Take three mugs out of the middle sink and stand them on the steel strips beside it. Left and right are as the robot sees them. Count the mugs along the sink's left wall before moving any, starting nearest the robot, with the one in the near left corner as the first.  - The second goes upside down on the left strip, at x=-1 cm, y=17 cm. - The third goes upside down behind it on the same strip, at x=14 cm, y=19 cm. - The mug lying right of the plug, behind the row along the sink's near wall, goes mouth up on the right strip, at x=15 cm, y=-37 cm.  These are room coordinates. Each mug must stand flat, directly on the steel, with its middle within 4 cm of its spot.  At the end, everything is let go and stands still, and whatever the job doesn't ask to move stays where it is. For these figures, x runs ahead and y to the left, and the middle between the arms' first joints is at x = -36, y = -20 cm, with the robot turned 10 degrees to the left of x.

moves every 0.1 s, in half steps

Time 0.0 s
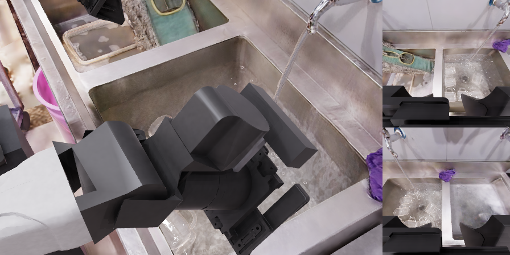C552 R521617311565568535548499412074 L463620420564569533546499411073

L522520503505510506500
L545540509513518513500
L549552509512522518500
L550574508513526528500
L551576510515528527500
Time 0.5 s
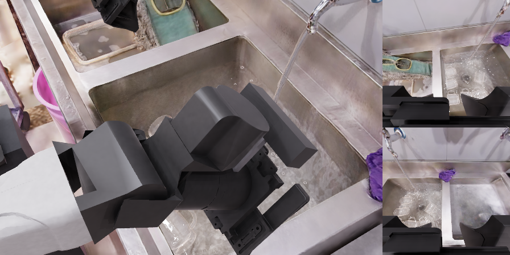C552 R521617311565568535548499412074 L471626422564571530536507407073

L551566510516526523500
L548570508516528526500
L549574509518530527500
L548572508518528524500
L544580506518528524500
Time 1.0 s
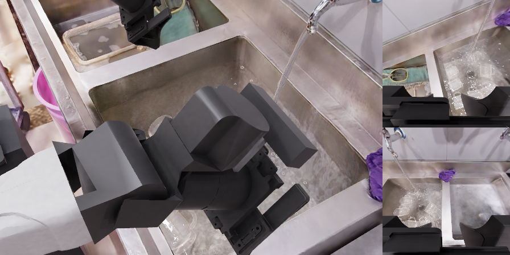C552 R521617311565568535548499412074 L482638423560575527518520404073

L544584506518530527500
L540580505516528526500
L538586504516528526500
L537588506518530524500
L537586506518530524500
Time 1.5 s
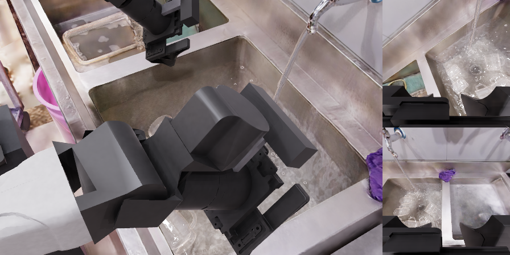C552 R521617311565568535548499412074 L491652425556579524498530405073

L534592504518530527500
L534596504517530528500
L532594502516530526500
L528598502516530526500
L528600502515530527500
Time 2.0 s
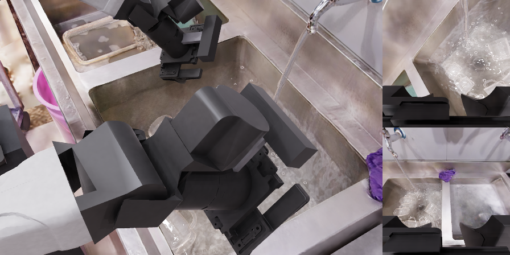C552 R521617311565568535548499412074 L498667426550584522477537410073

L526600501515530527500
L523602501515530527500
L521606502515532527500
L521604502515530527500
L516608501515530527500
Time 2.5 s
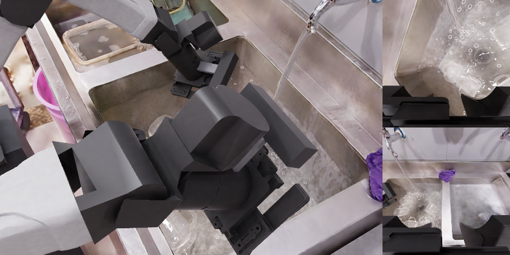C552 R521617311565568535548499412074 L505683427542588522457540419073

L515610503515532527500
L511606502515530527500
L508608506516530530500
L508604506514530529500
L502598504513528528500
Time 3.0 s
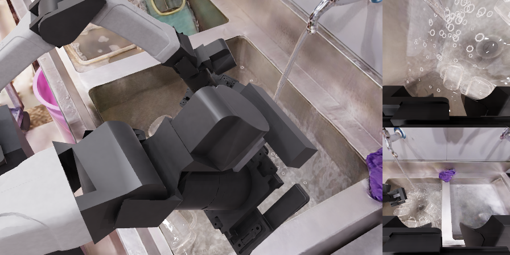C552 R521617311565568535548499412074 L511698429536591523439541432073

L490584500509522526500
L488576499507516522500
L488568499505510518500
L489566498503506514500
L483564496500506514500
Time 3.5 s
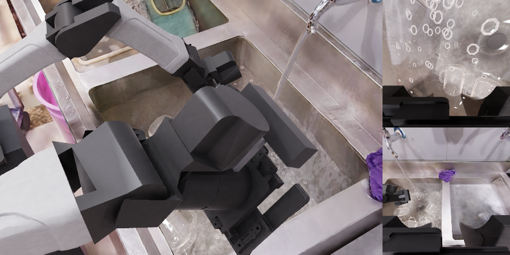C552 R521617311565568535548499412074 L513706431533591524433540438073

L479562495500504514500
L479560495500504514500
L481560497500502514500
L481560497500502514500
L476558496500502514500
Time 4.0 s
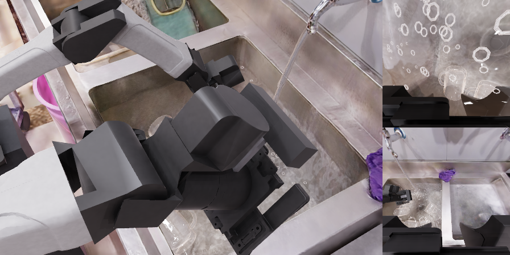C552 R521617311565568535548499412074 L515709431533591524432540439073

L472554495498502513500
L470550494498502513500
L472546495499502512500
L473546494499502512500
L472546495498502513500
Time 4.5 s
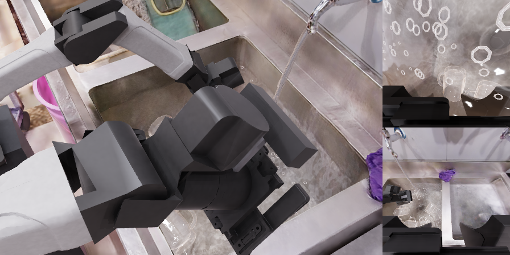C552 R521617311565568535548499412074 L515710431532592524431540440073

L475542495499500512500
L481526497500500507500
L491508499
hold
hold
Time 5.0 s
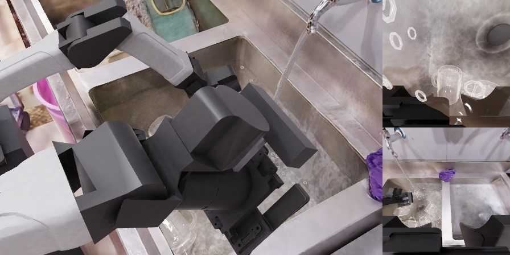C552 R521617311565568535548499412074 L512716431528593523429536440073

hold
hold
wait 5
L501496498
L503494499
L504494501
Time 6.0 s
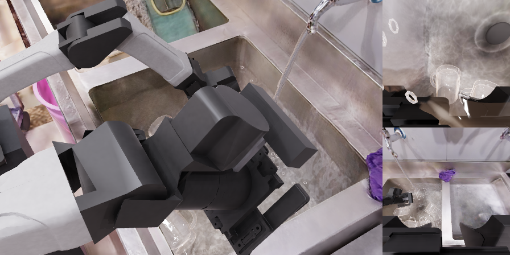C552 R521617311565568535548499412074 L511716431527593523429536440073

L504494501
L504494501
L504494501
L504494501
L504494501
L507500497500502500500
L508506496500504500500
L509510494500506500500
L512516493498508499500
L511520491498510499500
L511522491498508499500
L507524490497506501500
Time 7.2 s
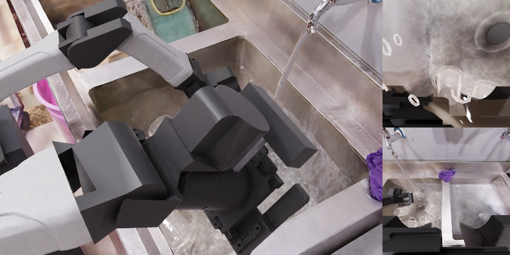C552 R521617311565568535548499412074 L512716431528593524427537442073

L502524489
L501524491
L503524492
L503524492
L502524494
L501520496
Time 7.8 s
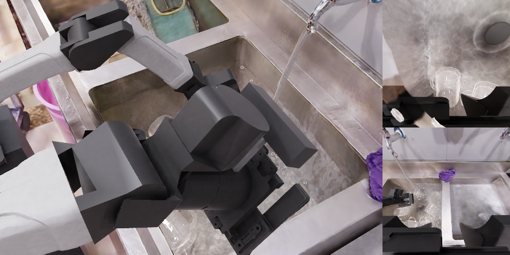C552 R521617311565568535548499412074 L512719430528593522426536443073

L502510497
L507498500
L509494501
L506496502
hold
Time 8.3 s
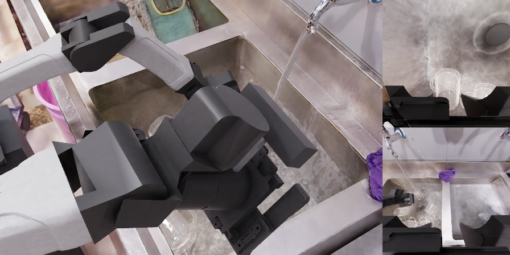C552 R521617311565568535548499412074 L513719430528593522426536443073

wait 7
L500506500
L502512501
L502514501
L503514502
L505512503501498498500
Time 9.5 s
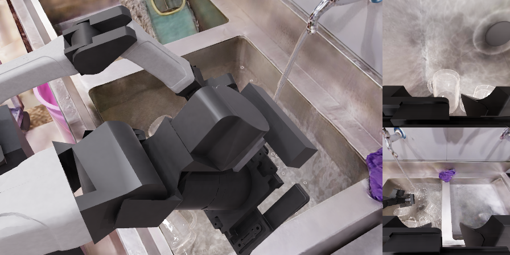C552 R521617311565568535548499412074 L513722430528594522426535443073

L507508504
L508508506
L512508508
L510506507
L503504507
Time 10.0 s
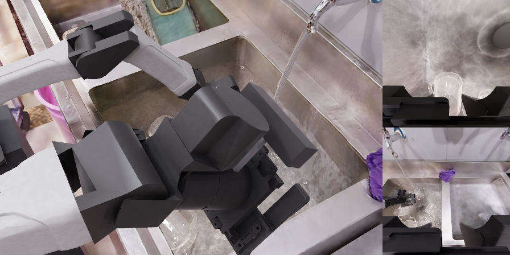C552 R521617311565568535548499412074 L515724430529593522426537443073

L497502505
L497500505
L497500505
L497500505
L497500505
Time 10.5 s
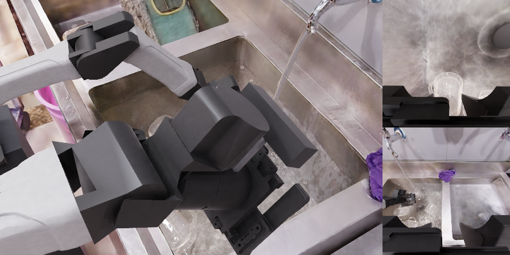C552 R521617311565568535548499412074 L515724430529593522426537443073

L498500503
hold
L497500501499498502460
L497500501499498502460
L499500502500498500460
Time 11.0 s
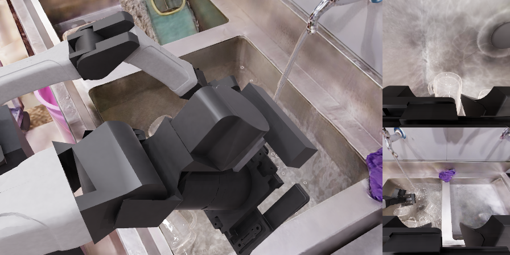C552 R521617311565568535548499412074 L515724430529593522426536443065

L500500500500498500460
L500500500500500500460
L508484503501498496490
L517468504502498494490
L529438507501500491490
L538410511502500489490
L547386510500498483490
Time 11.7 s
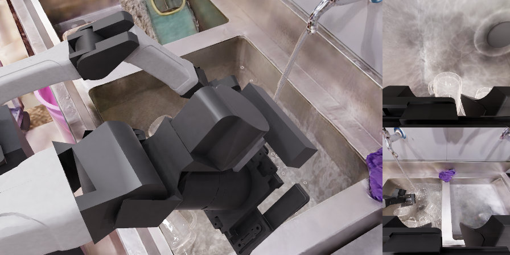C552 R521617311565568535548499412074 L513724429525595520425532443065

L557362509498498474490
L561364513499498473490
L558370518504498473490
L551348513494496467490
L544324506484496460490
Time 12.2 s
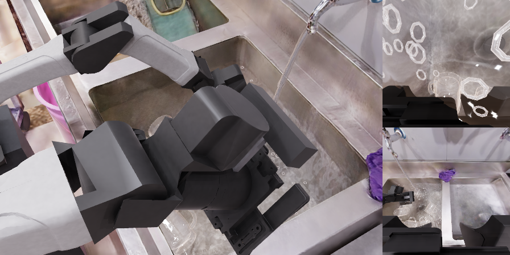C552 R521617311565568535548499412074 L517716428530594516426533441065

L539340510486496464490
L545362516495496468490
L537354513489496466490
L521340505479496464490
L520354506482496466490
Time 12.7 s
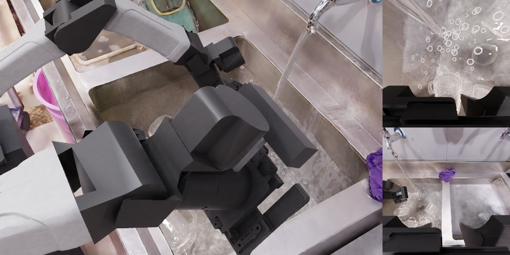C552 R521617311565568535548499412074 L519702426540591505432534435065

L526326515480496458490
L525354512488496465490
L515340506481498463490
L508328510476498460490
L507350507480498465490
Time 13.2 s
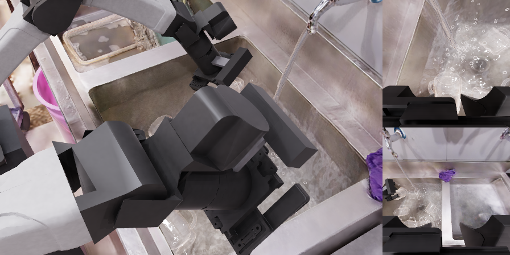C552 R521617311565568535548499412074 L520683428554584493440533427065

L507334514479498459490
L499328516474498456490
L498356506479500464490
L497344512478500461490
L491340513474502456490
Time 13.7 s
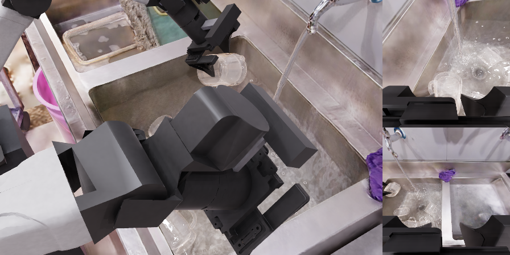C552 R521617311565568535548499412074 L519667432567573484448530420065

L482330516469502453490
L487352513478502458490
L484354516478502458490
L477360513473504458490
L468376515467506456490
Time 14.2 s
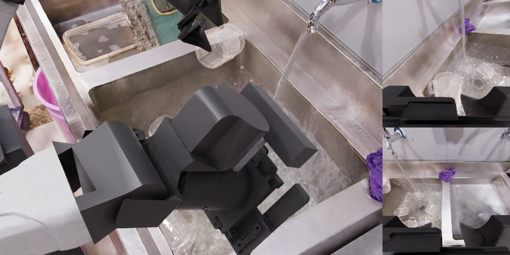C552 R521617311565568535548499412074 L516652439580555475456523413065

L459384528464506454490
L452402535461504454490
L448420530459506457490
L445444523457510461490
L448464516459512465490
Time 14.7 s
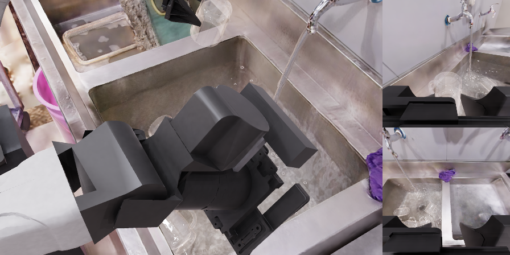C552 R521617311565568535548499412074 L509644453593524471466517407065

L457484502464514475490
L460520492462514489490
L466534486466514494490
L469530489470510494490
L470518494476508496490
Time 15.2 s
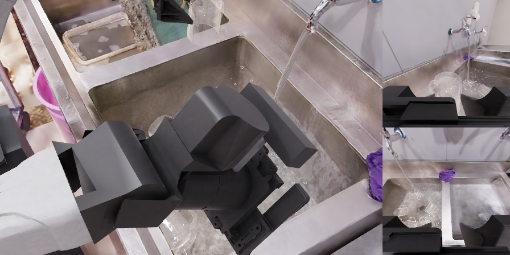C552 R521617311565568535548499412074 L504648457593508465465506407065

L472508495481506497490
L475502498485506497490
L478502497488506497490
L481502497489504498490
L481502499489502498490
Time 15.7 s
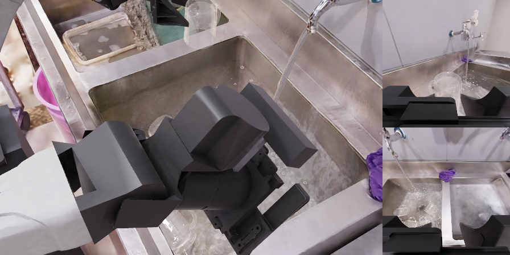C552 R521617311565568535548499412074 L502651458593503464464501407065

L480502501491502496490
L481498499492502497490
L482498498492502502490
L486492495
L489486498
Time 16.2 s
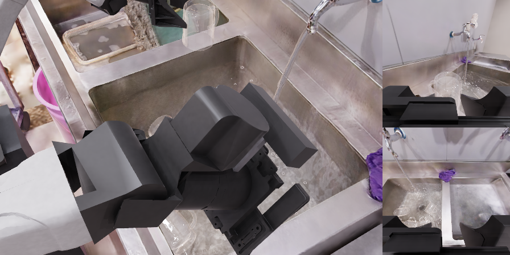C552 R521617311565568535548499412074 L501653459593501463463497407065

L489486498
L489486498
L491486499
L493484500
L497480501
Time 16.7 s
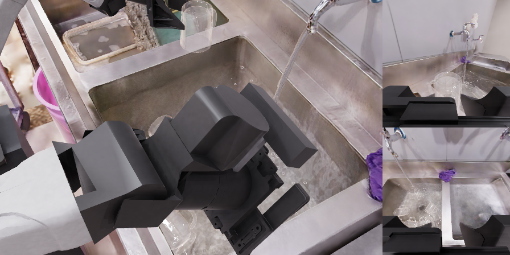C552 R521617311565568535548499412074 L500654458593501463463495407065

L500478500505500496490
L502478501505500496490
L502478501505500496490
L502478501
L502480501
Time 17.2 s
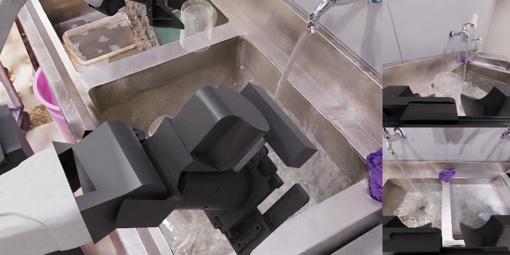C552 R521617311565568535548499412074 L500653458593500463463496407065

L502486501
L502494501
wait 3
L502508501
L502514501
L503518502
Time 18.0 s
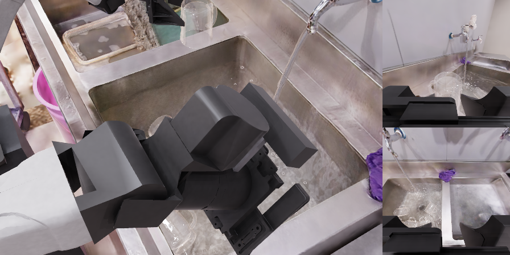C552 R521617311565568535548499412074 L500651459593500463463498407065

L502524501
L502532501
L502536501
L502542501495500504490
L502550501495500504490
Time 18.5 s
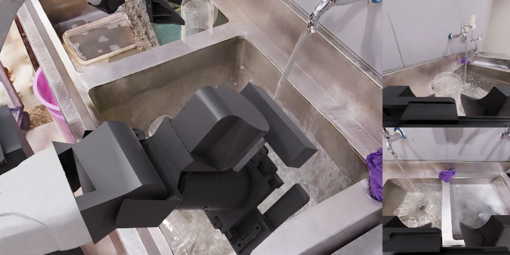C552 R521617311565568535548499412074 L500650459593499463463501407065

L500552500494500505490
L500560500491500506490
L500568500491500506490
L500570500491500506490
L500566500490500508490
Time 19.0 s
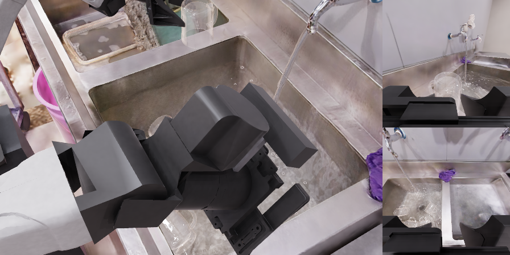C552 R521617311565568535548499412074 L500652459593499462462502407065

L500558500490500508490
L500550500493498507490
L502550501493498507490
L502550501493498507490
L501546503494498505490
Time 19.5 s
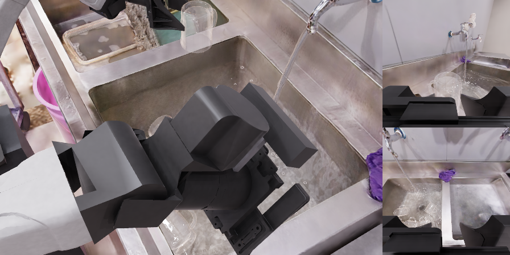C552 R521617311565568535548499412074 L500655458592500462462499408064

L501532503
L501520503
L502520501
L502520501
L500520500
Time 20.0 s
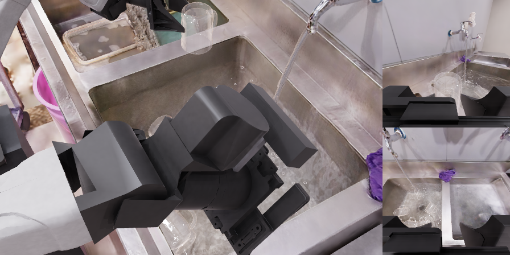C552 R521617311565568535548499412074 L500656459592500462462500408064

L500518500
L498518499
L498518499
R504520522497506505500 L498518499496498502514
R511540544495510511500 L498518499496498502510
R519558561493516514500 L498518499496498502510
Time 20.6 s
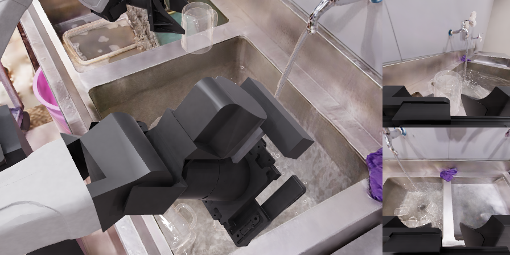C552 R521620315563570534548499412074 L500659459593500462462498407074

R518546541494516513500 L499510497
R519542537495520511500 L499486497
R522540542496522507500 L499480497
R524554557493522510500 L499480497
R518548541493518510500 L499480497
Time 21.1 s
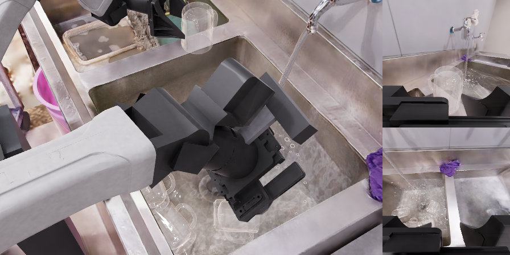C552 R523630325559577525541498409074 L500661459593500463463497407074

R517550538494518508500 L483482503
R520548542496520507500 L470482509
R521560555495520511500 L458480515
R515552542496516509500 L465474515
R515556539494516508500 L466472508511506502500
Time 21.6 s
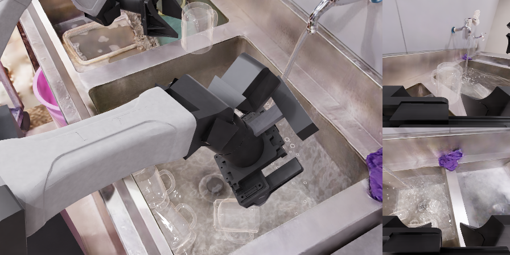C552 R526641334555582517533497406074 L495663461594501465465493406074

R515556542494518508500 L467472499520508506500
R517568553493518510500 L465466498535510502500
R510560536494514508500 L477458509546510490500
R507564532492514509500 L481460506554510488500
R511564537492516509500 L481466497551510496500
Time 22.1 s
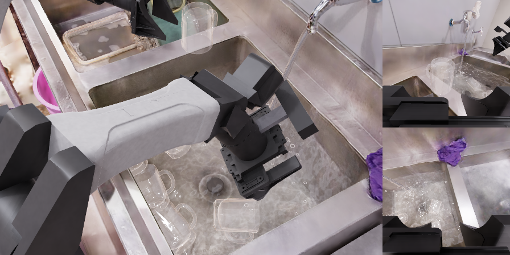C552 R528651342552585510526496404074 L487663457591514461462489408074

R513576548490516510500 L481464497557512498500
R505566532492514509500 L496456517558508489500
R504570529492514509500 L506454516563508489500
R506570533492514509500 L503458499554508498500
R511580544492516509500 L495462482550508505500
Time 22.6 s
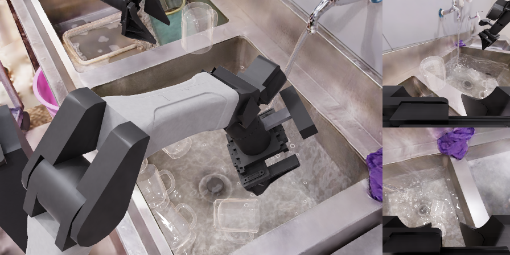C552 R531663350547588503520493402074 L482660454588526461458507409074

R501570530492512509500 L500470486542508502500
R501574527490512508500 L500486468538508509500
R503576528490514508500 L496498456534508514500
R509586537490514508500 L493502442533508520500
R499576523490512508500 L498494460527506514500
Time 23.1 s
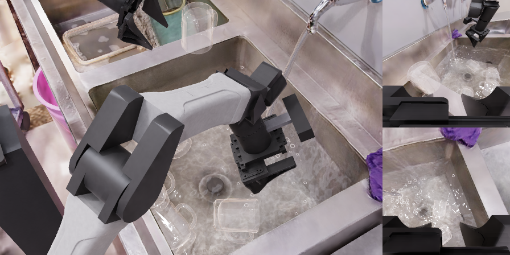C552 R532676357542591496514489402074 L481659446584540463452521415074

R497580522489512509500 L497496462527504514500
R499582523489512509500 L494502455528504516500
R505592532489514509500 L496508442530504520500
R497580519490510508500 L502502458527504514500
R494586515490510508500 L501504462526502515500
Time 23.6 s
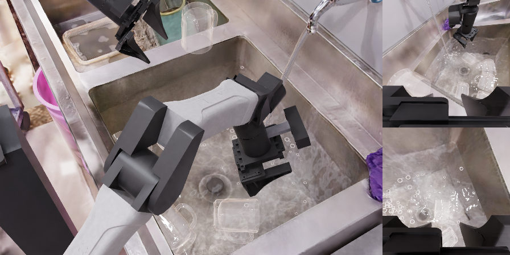C552 R533688362537592489509485402074 L481660436578553466447527420074

R494586513489512509500 L498510460528500519500
R498598518488514511500 L497516447530502520500
R493586510489510509500 L500508461523502516500
R491594506492506504500 L497518462525498520500
R490594500496504502500 L498530453531496526500
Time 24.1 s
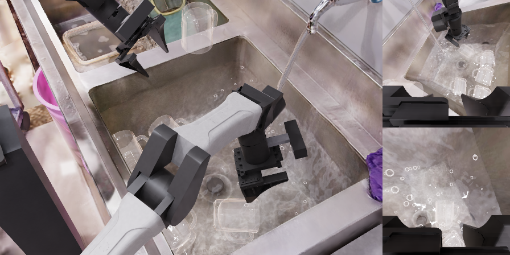C552 R534703365531593482504480402074 L481664426569568475440533427074

R489578498 L497528454526496522500
R487558494 L498538457529496525500
R483542489492502504500 L499546463533494527500
R483538489492502504500 L495540475528492524500
R485538490492500504500 L495556475529492525500
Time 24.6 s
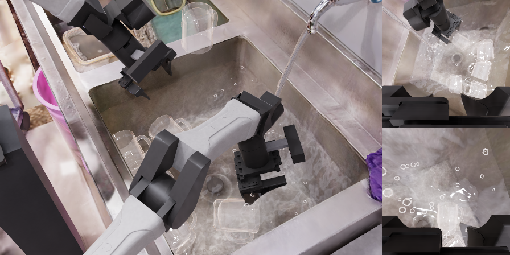C552 R534707366531593483503481402074 L482671415559580487434538435074

R485534490493500503500 L491578482531490529500
R487530491493500503500 L484584484526490530500
R485526487493500503500 L480594487524492533500
R491520489495500504500 L484594499527490531500
R495512489 L491592503529492529500
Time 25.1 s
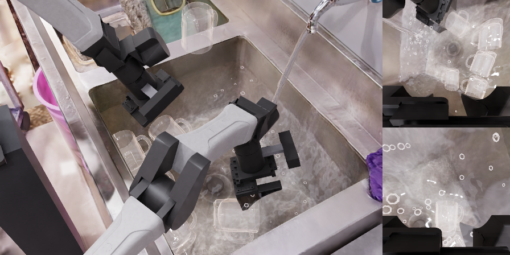C552 R532712365530593480504478403074 L480687411544590502428536440074

L496590509529492525500
R505494503 L506580519528494519500
R507494504 L516568523527494514500
R504494501 L515558520521494512500
R505494503 L520546516515496506500
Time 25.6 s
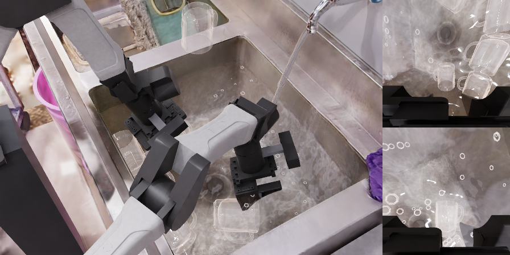C552 R532712365530593480504478402074 L478703414530594517425534444074

L524538514511498502500
L525532510507498500500
L523528506
L521526505
L521524502
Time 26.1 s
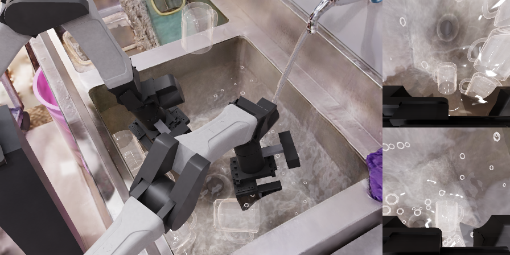C552 R532712365530593480504478402074 L480708416529593521425536444074

L521524502
L519524503
L519524503
L518520502
L516514501
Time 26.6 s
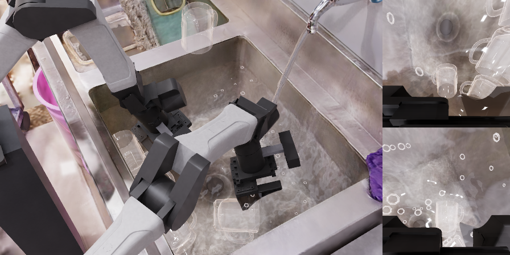C552 R532712365530593480504478402074 L481711416529593521425536444074

L514510500
L516510501
L516508501
L516510501
L509508501
L504504501
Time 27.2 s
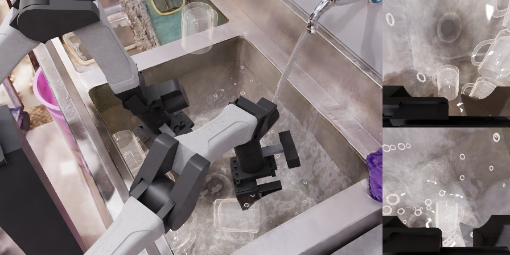C552 R532712365530593480504478402074 L482712416530593521425536444074

hold
hold
hold
hold
hold
R495510497 L500516500501498503500
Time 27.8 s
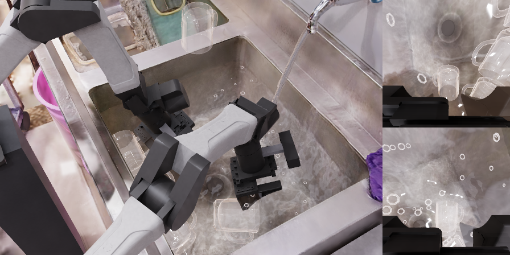C552 R532712365530593481504479402074 L483712416530593521426537444074

R492518494500502500500 L502526501
R485522487 L500532500501496503500
R493500496 L498520499
R499484504503502495500 L504514501
R507476512507502493500 L510510500501494496500
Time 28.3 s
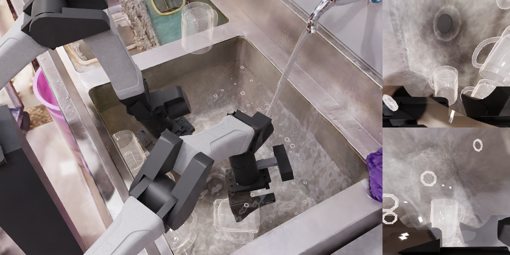C552 R529720361527593477504475403074 L482717417527594522425535444074

R507476512506502495500 L510514500498494496500
R503478509506502495500 L504516498499494497500
R503482509506502495500 L502518497
R501484506503502495500 L501514498
R502478508 L502508497
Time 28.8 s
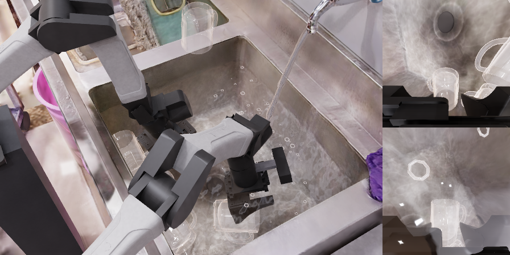C552 R529722361528593478503476403074 L483721417527593523426536443074

R503474509 L504502498
R503474509 L507500497
R503474509 L504500498
R503474509
R505476511
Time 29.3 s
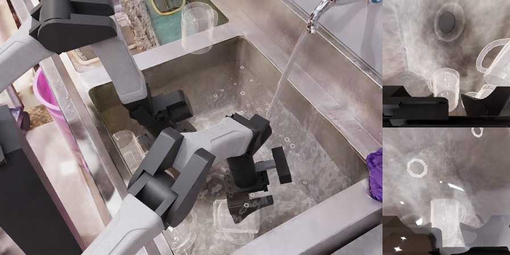C552 R528721361528593478503476403074 L484721417528593523427536442074

R506480509
R505486506
R503494502
hold
R499504497
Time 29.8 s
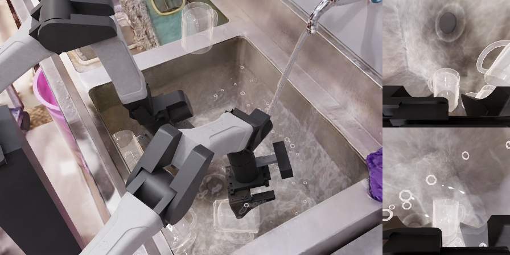C552 R529718362530593479502478403074 L484721417529593523428537442074

R499504497
R498504499
R498504499
R498504499
R498504499
R498504499
R498504499
R498504499
R498504499
R498504499
hold
R498504499
R498504499
R498504499
R499510497 L500504500
R499516494 L502510501
R500518493 L503510502
R496522488 L508510503
R497524486 L512510503
R497526483 L514510505
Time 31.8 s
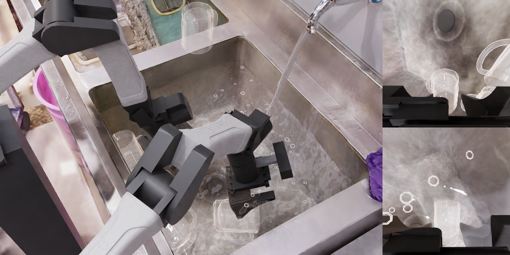C552 R530719363531593481502479402074 L483723417528593524427537442074

R495530482 L514510505
R496532481 L515512506
R496534481497500505500 L515512506
R495532479494500505500 L511508505
R493530478494500505500 L508504503
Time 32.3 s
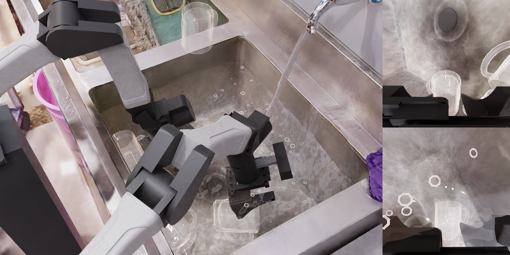C552 R530720364532593482502480402074 L485724418528593525428537442074

R493530478494500505500 L506502502
R493530478494500505500 L506502502
R491530477494500505500 L506502502
R491530477494500505500 L507502500
R490528479494500505500 L506500499
R491524484495500504500 L506500499
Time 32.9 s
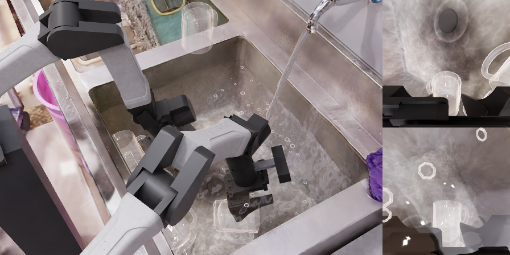C552 R529722362531593480502479402074 L485725418528593524427537442074

R497514491
R501504496
hold
hold
hold
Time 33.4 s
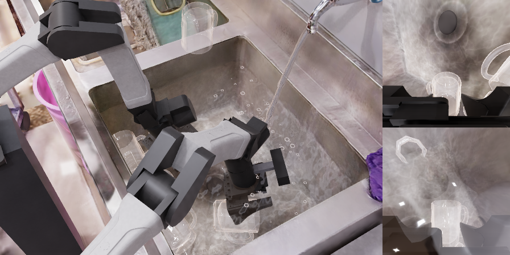C552 R529724361530593479502478403074 L486725417528593523427537442074

R501500498501500503460 L501498503500498500460
R500500500502500501460 L499498502500498500460
R501500503502500501460 L496500499499498502460
R500500500502500501460 L494502501499498502460
R502498501502500501460 L494500501500498500460
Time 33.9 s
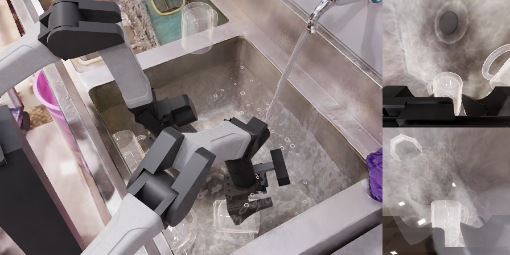C552 R529724361530593479502477403070 L486725418529593523427537442068

R506484509503500499490 L505488503499498497490
R512470515507500497490 L514476505500498493490
R515444520508500496490 L523450501501498491490
R518420524509500494490 L534424496502498489490
R518402524510500492490 L539396493498496484490
R518386527511500488490 L552372492498494474490
R520358535515502474490 L557334490491490460490
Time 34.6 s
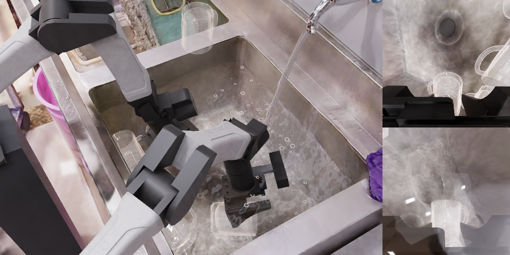C552 R527722358528593477503476403070 L486718415528594518428533440068

R527362542516502472490 L549360495495492465490
R531346547517502461490 L539354488489490463490
R532368549516502465490 L527398492492492473490
R522354539514504459490 L512380489487490469490
R518342534514504451490 L514354493483488462490
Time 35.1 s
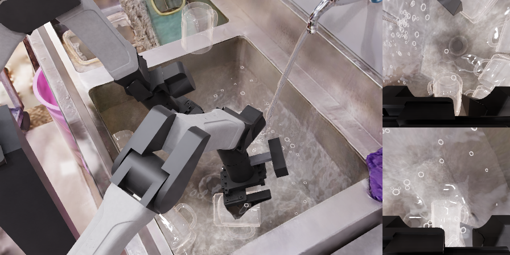C552 R527710359538590481500479402070 L489700411540591511435537434068

R519356530512504457490 L516368498488490465490
R526336530513506453490 L523350506485488458490
R532362531515506460490 L517390504490492469490
R526346518513506456490 L504376501484490467490
R528332512514506447490 L498362503478488461490
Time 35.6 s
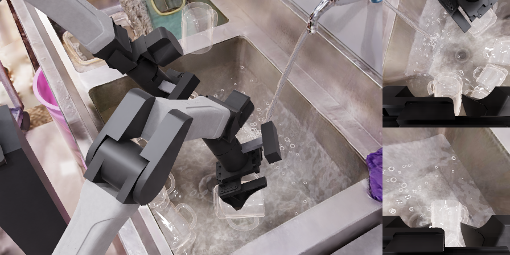C552 R527697358552583482496481402070 L489682411553584504445538426068

R524348511511506455490 L498380503483490464490
R527332511514506451490 L503364507482490459490
R528360516514506459490 L504402501489494471490
R524346500511506455490 L493392503482494466490
R527332492512506447490 L486378510478492461490
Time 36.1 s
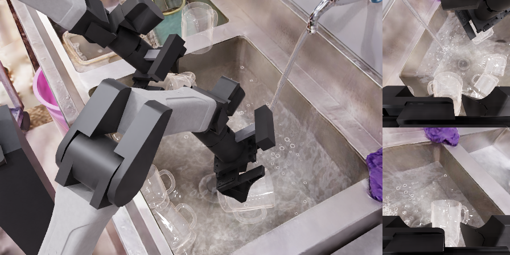C552 R529684357564575483492484402070 L488667412565576498454537419068

R522348493511506455490 L487394508483494464490
R527336489510506449490 L488388511482494459490
R530330481510506446490 L483390510478496458490
R521354480506506456490 L484412506482496466490
R524350472504506452490 L484406513483496462490
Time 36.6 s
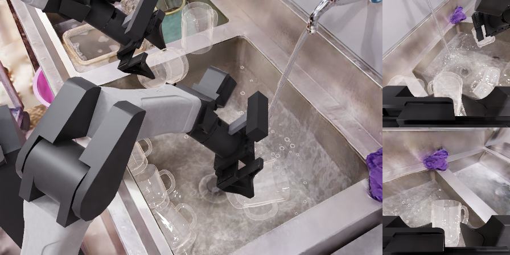C552 R532668351578560483487489401070 L483653417578562493468530410068

R526346465504508447490 L479406513479498457490
R526350448501508445490 L467416524472496452490
R530352438498510443490 L464424531470496451490
R531370429495512443490 L461446529468500454490
R530390416490516447490 L459464525465502455490
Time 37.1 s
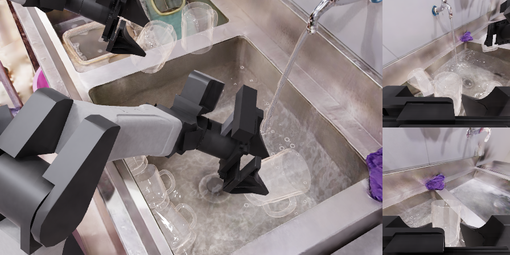C552 R536656347591538487486498401070 L477645427591542492481522404068

R531418408484520453490 L459484525464504456490
R526436409482520459490 L459506521464506464490
R515446425481518470490 L463522504465508476490
R509464441480516479490 L470526494468510483490
R506480456485512483490 L480512494476510481490
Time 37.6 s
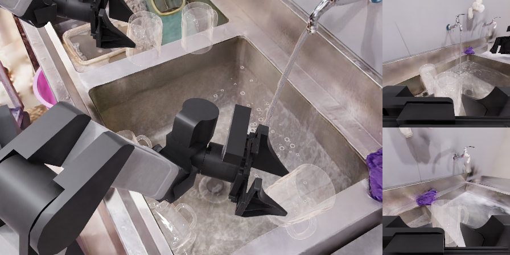C552 R543650334597512480479501402070 L470648437598516490489509401068

R505492465489510488490 L482506498482508483490
R504498466488510492490 L482508495483506489490
R504492473493510493490 L485506494484504492490
R505482482497510491490 L486502495488504492490
R503480485500508490490 L488500497491502492490
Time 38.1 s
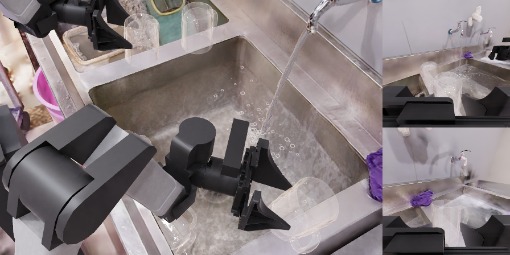C552 R544653329597506477477496403070 L467651440599508488488502401068

R503482485500508490490 L488500499493502493490
R504486483500508493490 L488500499492502494490
R505486486500508493490 L488500499493500493490
R502482489502508494490 L492492497497500493490
R500482493501506496490 L495490494
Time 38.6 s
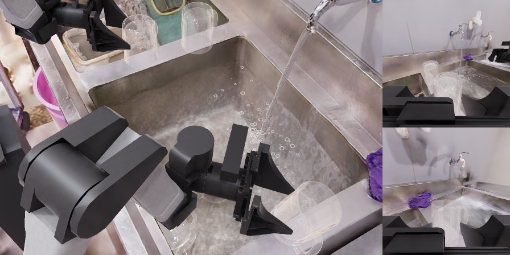C552 R545654328597502476476496403070 L466653441599505488489498401068

R499482494502506497490 L496488492
R499482494502506497490 L496488495
R499480494503506495490 L496488495
R498482496505506496490 L498488496
R498482499505504496490 L498488496
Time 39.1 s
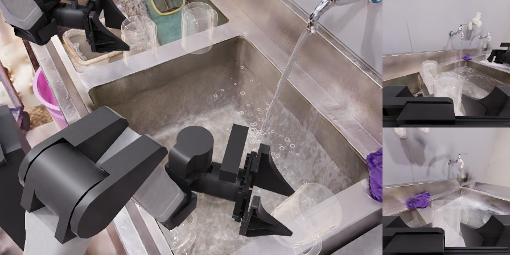C552 R545654326596502474474496404070 L466653440599504488488496401068

R501484503 L498488499
R501486506 L500488500
R501486506 L499488502
R503486507 L501488503
R503486507 L501488503
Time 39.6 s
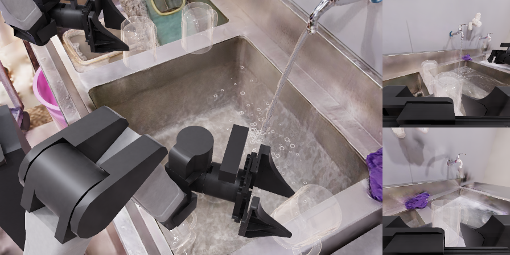C552 R544654326596502472473496404070 L465653440599504488488496401068

R503486507 L502488501
R503486507 L502490501
R503486507 L500496500
R501488506
R502490504
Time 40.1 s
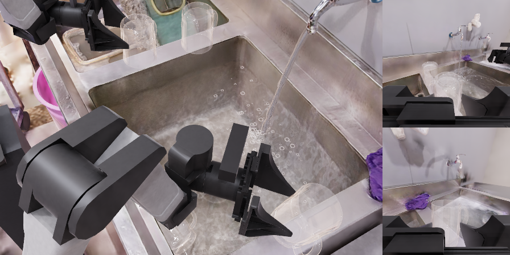C552 R545653326596501473473497404070 L465652440599504488488498401068

R502494504
R502496504
R502498504
R502498504
hold
hold
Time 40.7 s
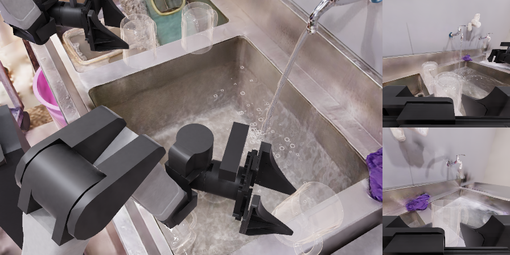C552 R545652326596501473473497404070 L465652440599504488488498401068

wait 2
R500506500 L502506501
R500512500 L503512502
R500518500 L502518504
R498524499 L502526501
R498532499 L502536501495500504490
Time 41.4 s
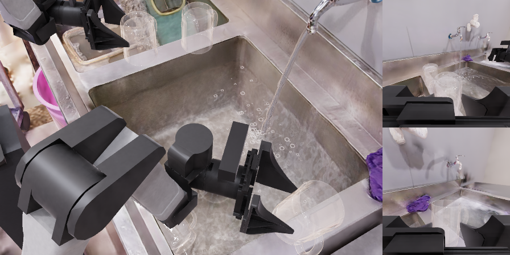C552 R545651327596500473473500404070 L466651440599502488488502401068

R498540499495500504490 L500540500492500504490
R498548496494500505490 L500542500492500504490
R498554496491500506490 L500542500492500504490
R496554495493500507490 L501540498492500504490
R496554495491500506490 L501542498492500504490
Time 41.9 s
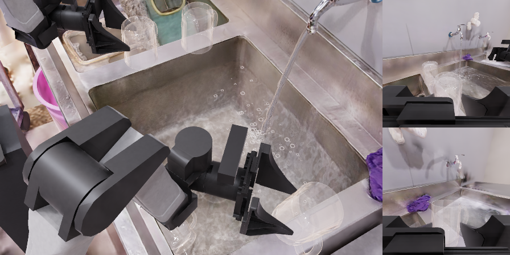C552 R545653327596499473473501404070 L466654440599502488488501401068

R496554495491500506490 L500540500492500504490
R496556495491500506490 L501542498492500504490
R496550495490500508490 L501534498492500504490
R496544495490500508490 L500530500494500505490
R495544494490500508490 L500526500495500504490
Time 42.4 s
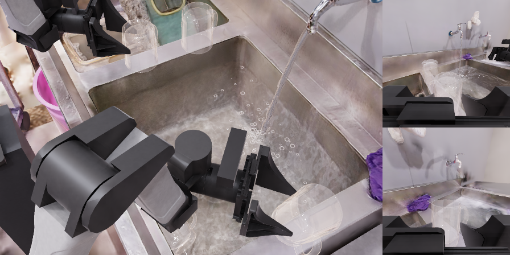C552 R545654327596499472473503404070 L466656440599502488488501401068

R495544494490500508490 L500526500495500504490
R495544494490500508490 L501526498492500504490
R495544494489500509490 L501526498492500504490
R493542493489500509490 L500526500493500503490
R492536490489500509490 L500522500495500504490
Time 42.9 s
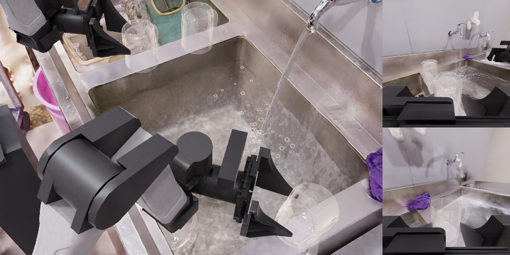C552 R546657327596499472472502404068 L466656440599502488488501401068

R500500500500500500490 L500500500500500500490
R500500500500500500490
hold
hold
R500502500500500500514 L500502500500500500514
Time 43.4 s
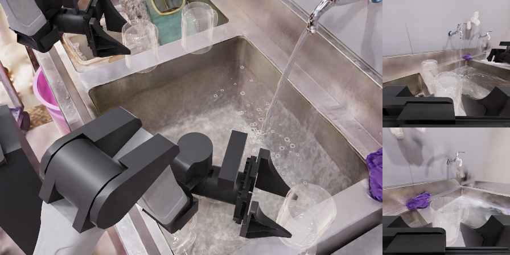C552 R546657327596500472472501404068 L466656440599502488488501401068

R500500500500500500506 L500502500500500500507
R500502500500500500506 L500502500500500500507
hold
hold
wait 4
R478498507 L476502503
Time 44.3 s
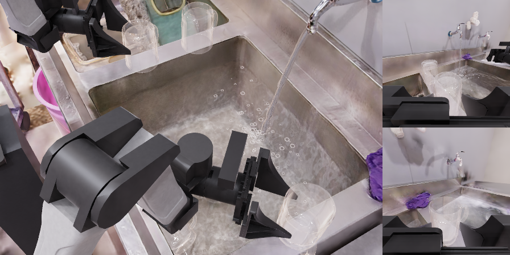C552 R545658327596500472473501404073 L466656440599502487487501401073

R455498513 L452502506
R432476519 L431478506
R417456516 L422452498
R430404503 L440400493504506498500
R449358497504508498500 L457362492511508495500
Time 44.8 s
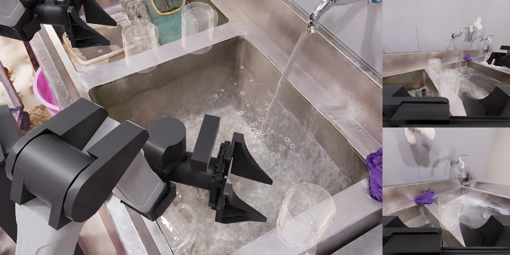C552 R534651333597501476476498403073 L453650443600503491491494401073

R472384488505508496500 L478392490513508495500
R483432486506506495500 L492434497515506496500
R491478489 L499470502508504498500
R491490492 L499480504508502498500
R491492492 L500474507512502496500
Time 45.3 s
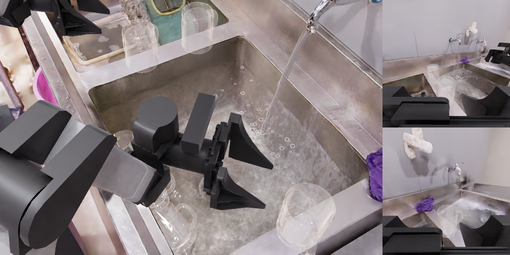C552 R532641333596499473473501404073 L451642442599502488488496401073

R491492492 L500474507509502497500
R493492493 L501476506509502497500
R495492494 L499482504507500497500
R495492494 L499492502
R496494495
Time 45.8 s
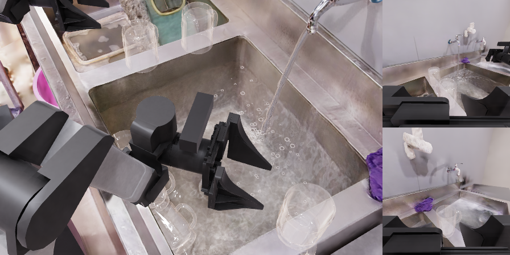C552 R532640332596499473473500404073 L451639443599501488488502401073

R498496499
hold
hold
hold
hold
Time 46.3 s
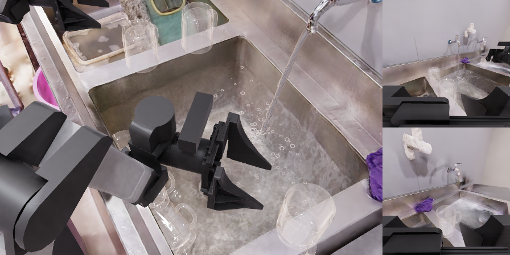C552 R531640332596499473473501404073 L451639443599501488488501401073

hold
hold
hold
hold
hold
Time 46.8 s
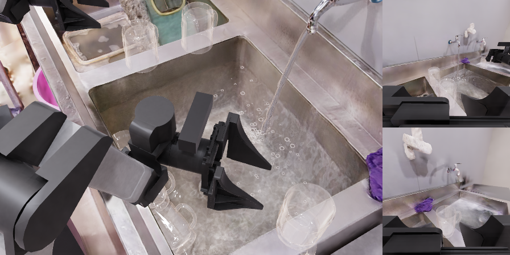C552 R531640332596499473473501404073 L451639443599501488488501401073

hold
hold
hold
hold
hold
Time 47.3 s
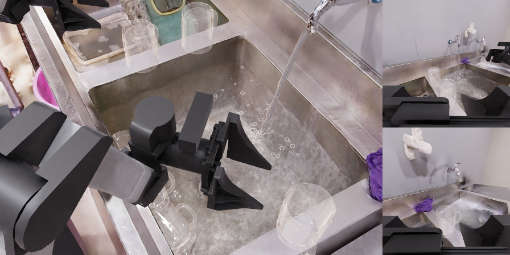C552 R531640332596499473473501404073 L451639443599501488488501401073

done
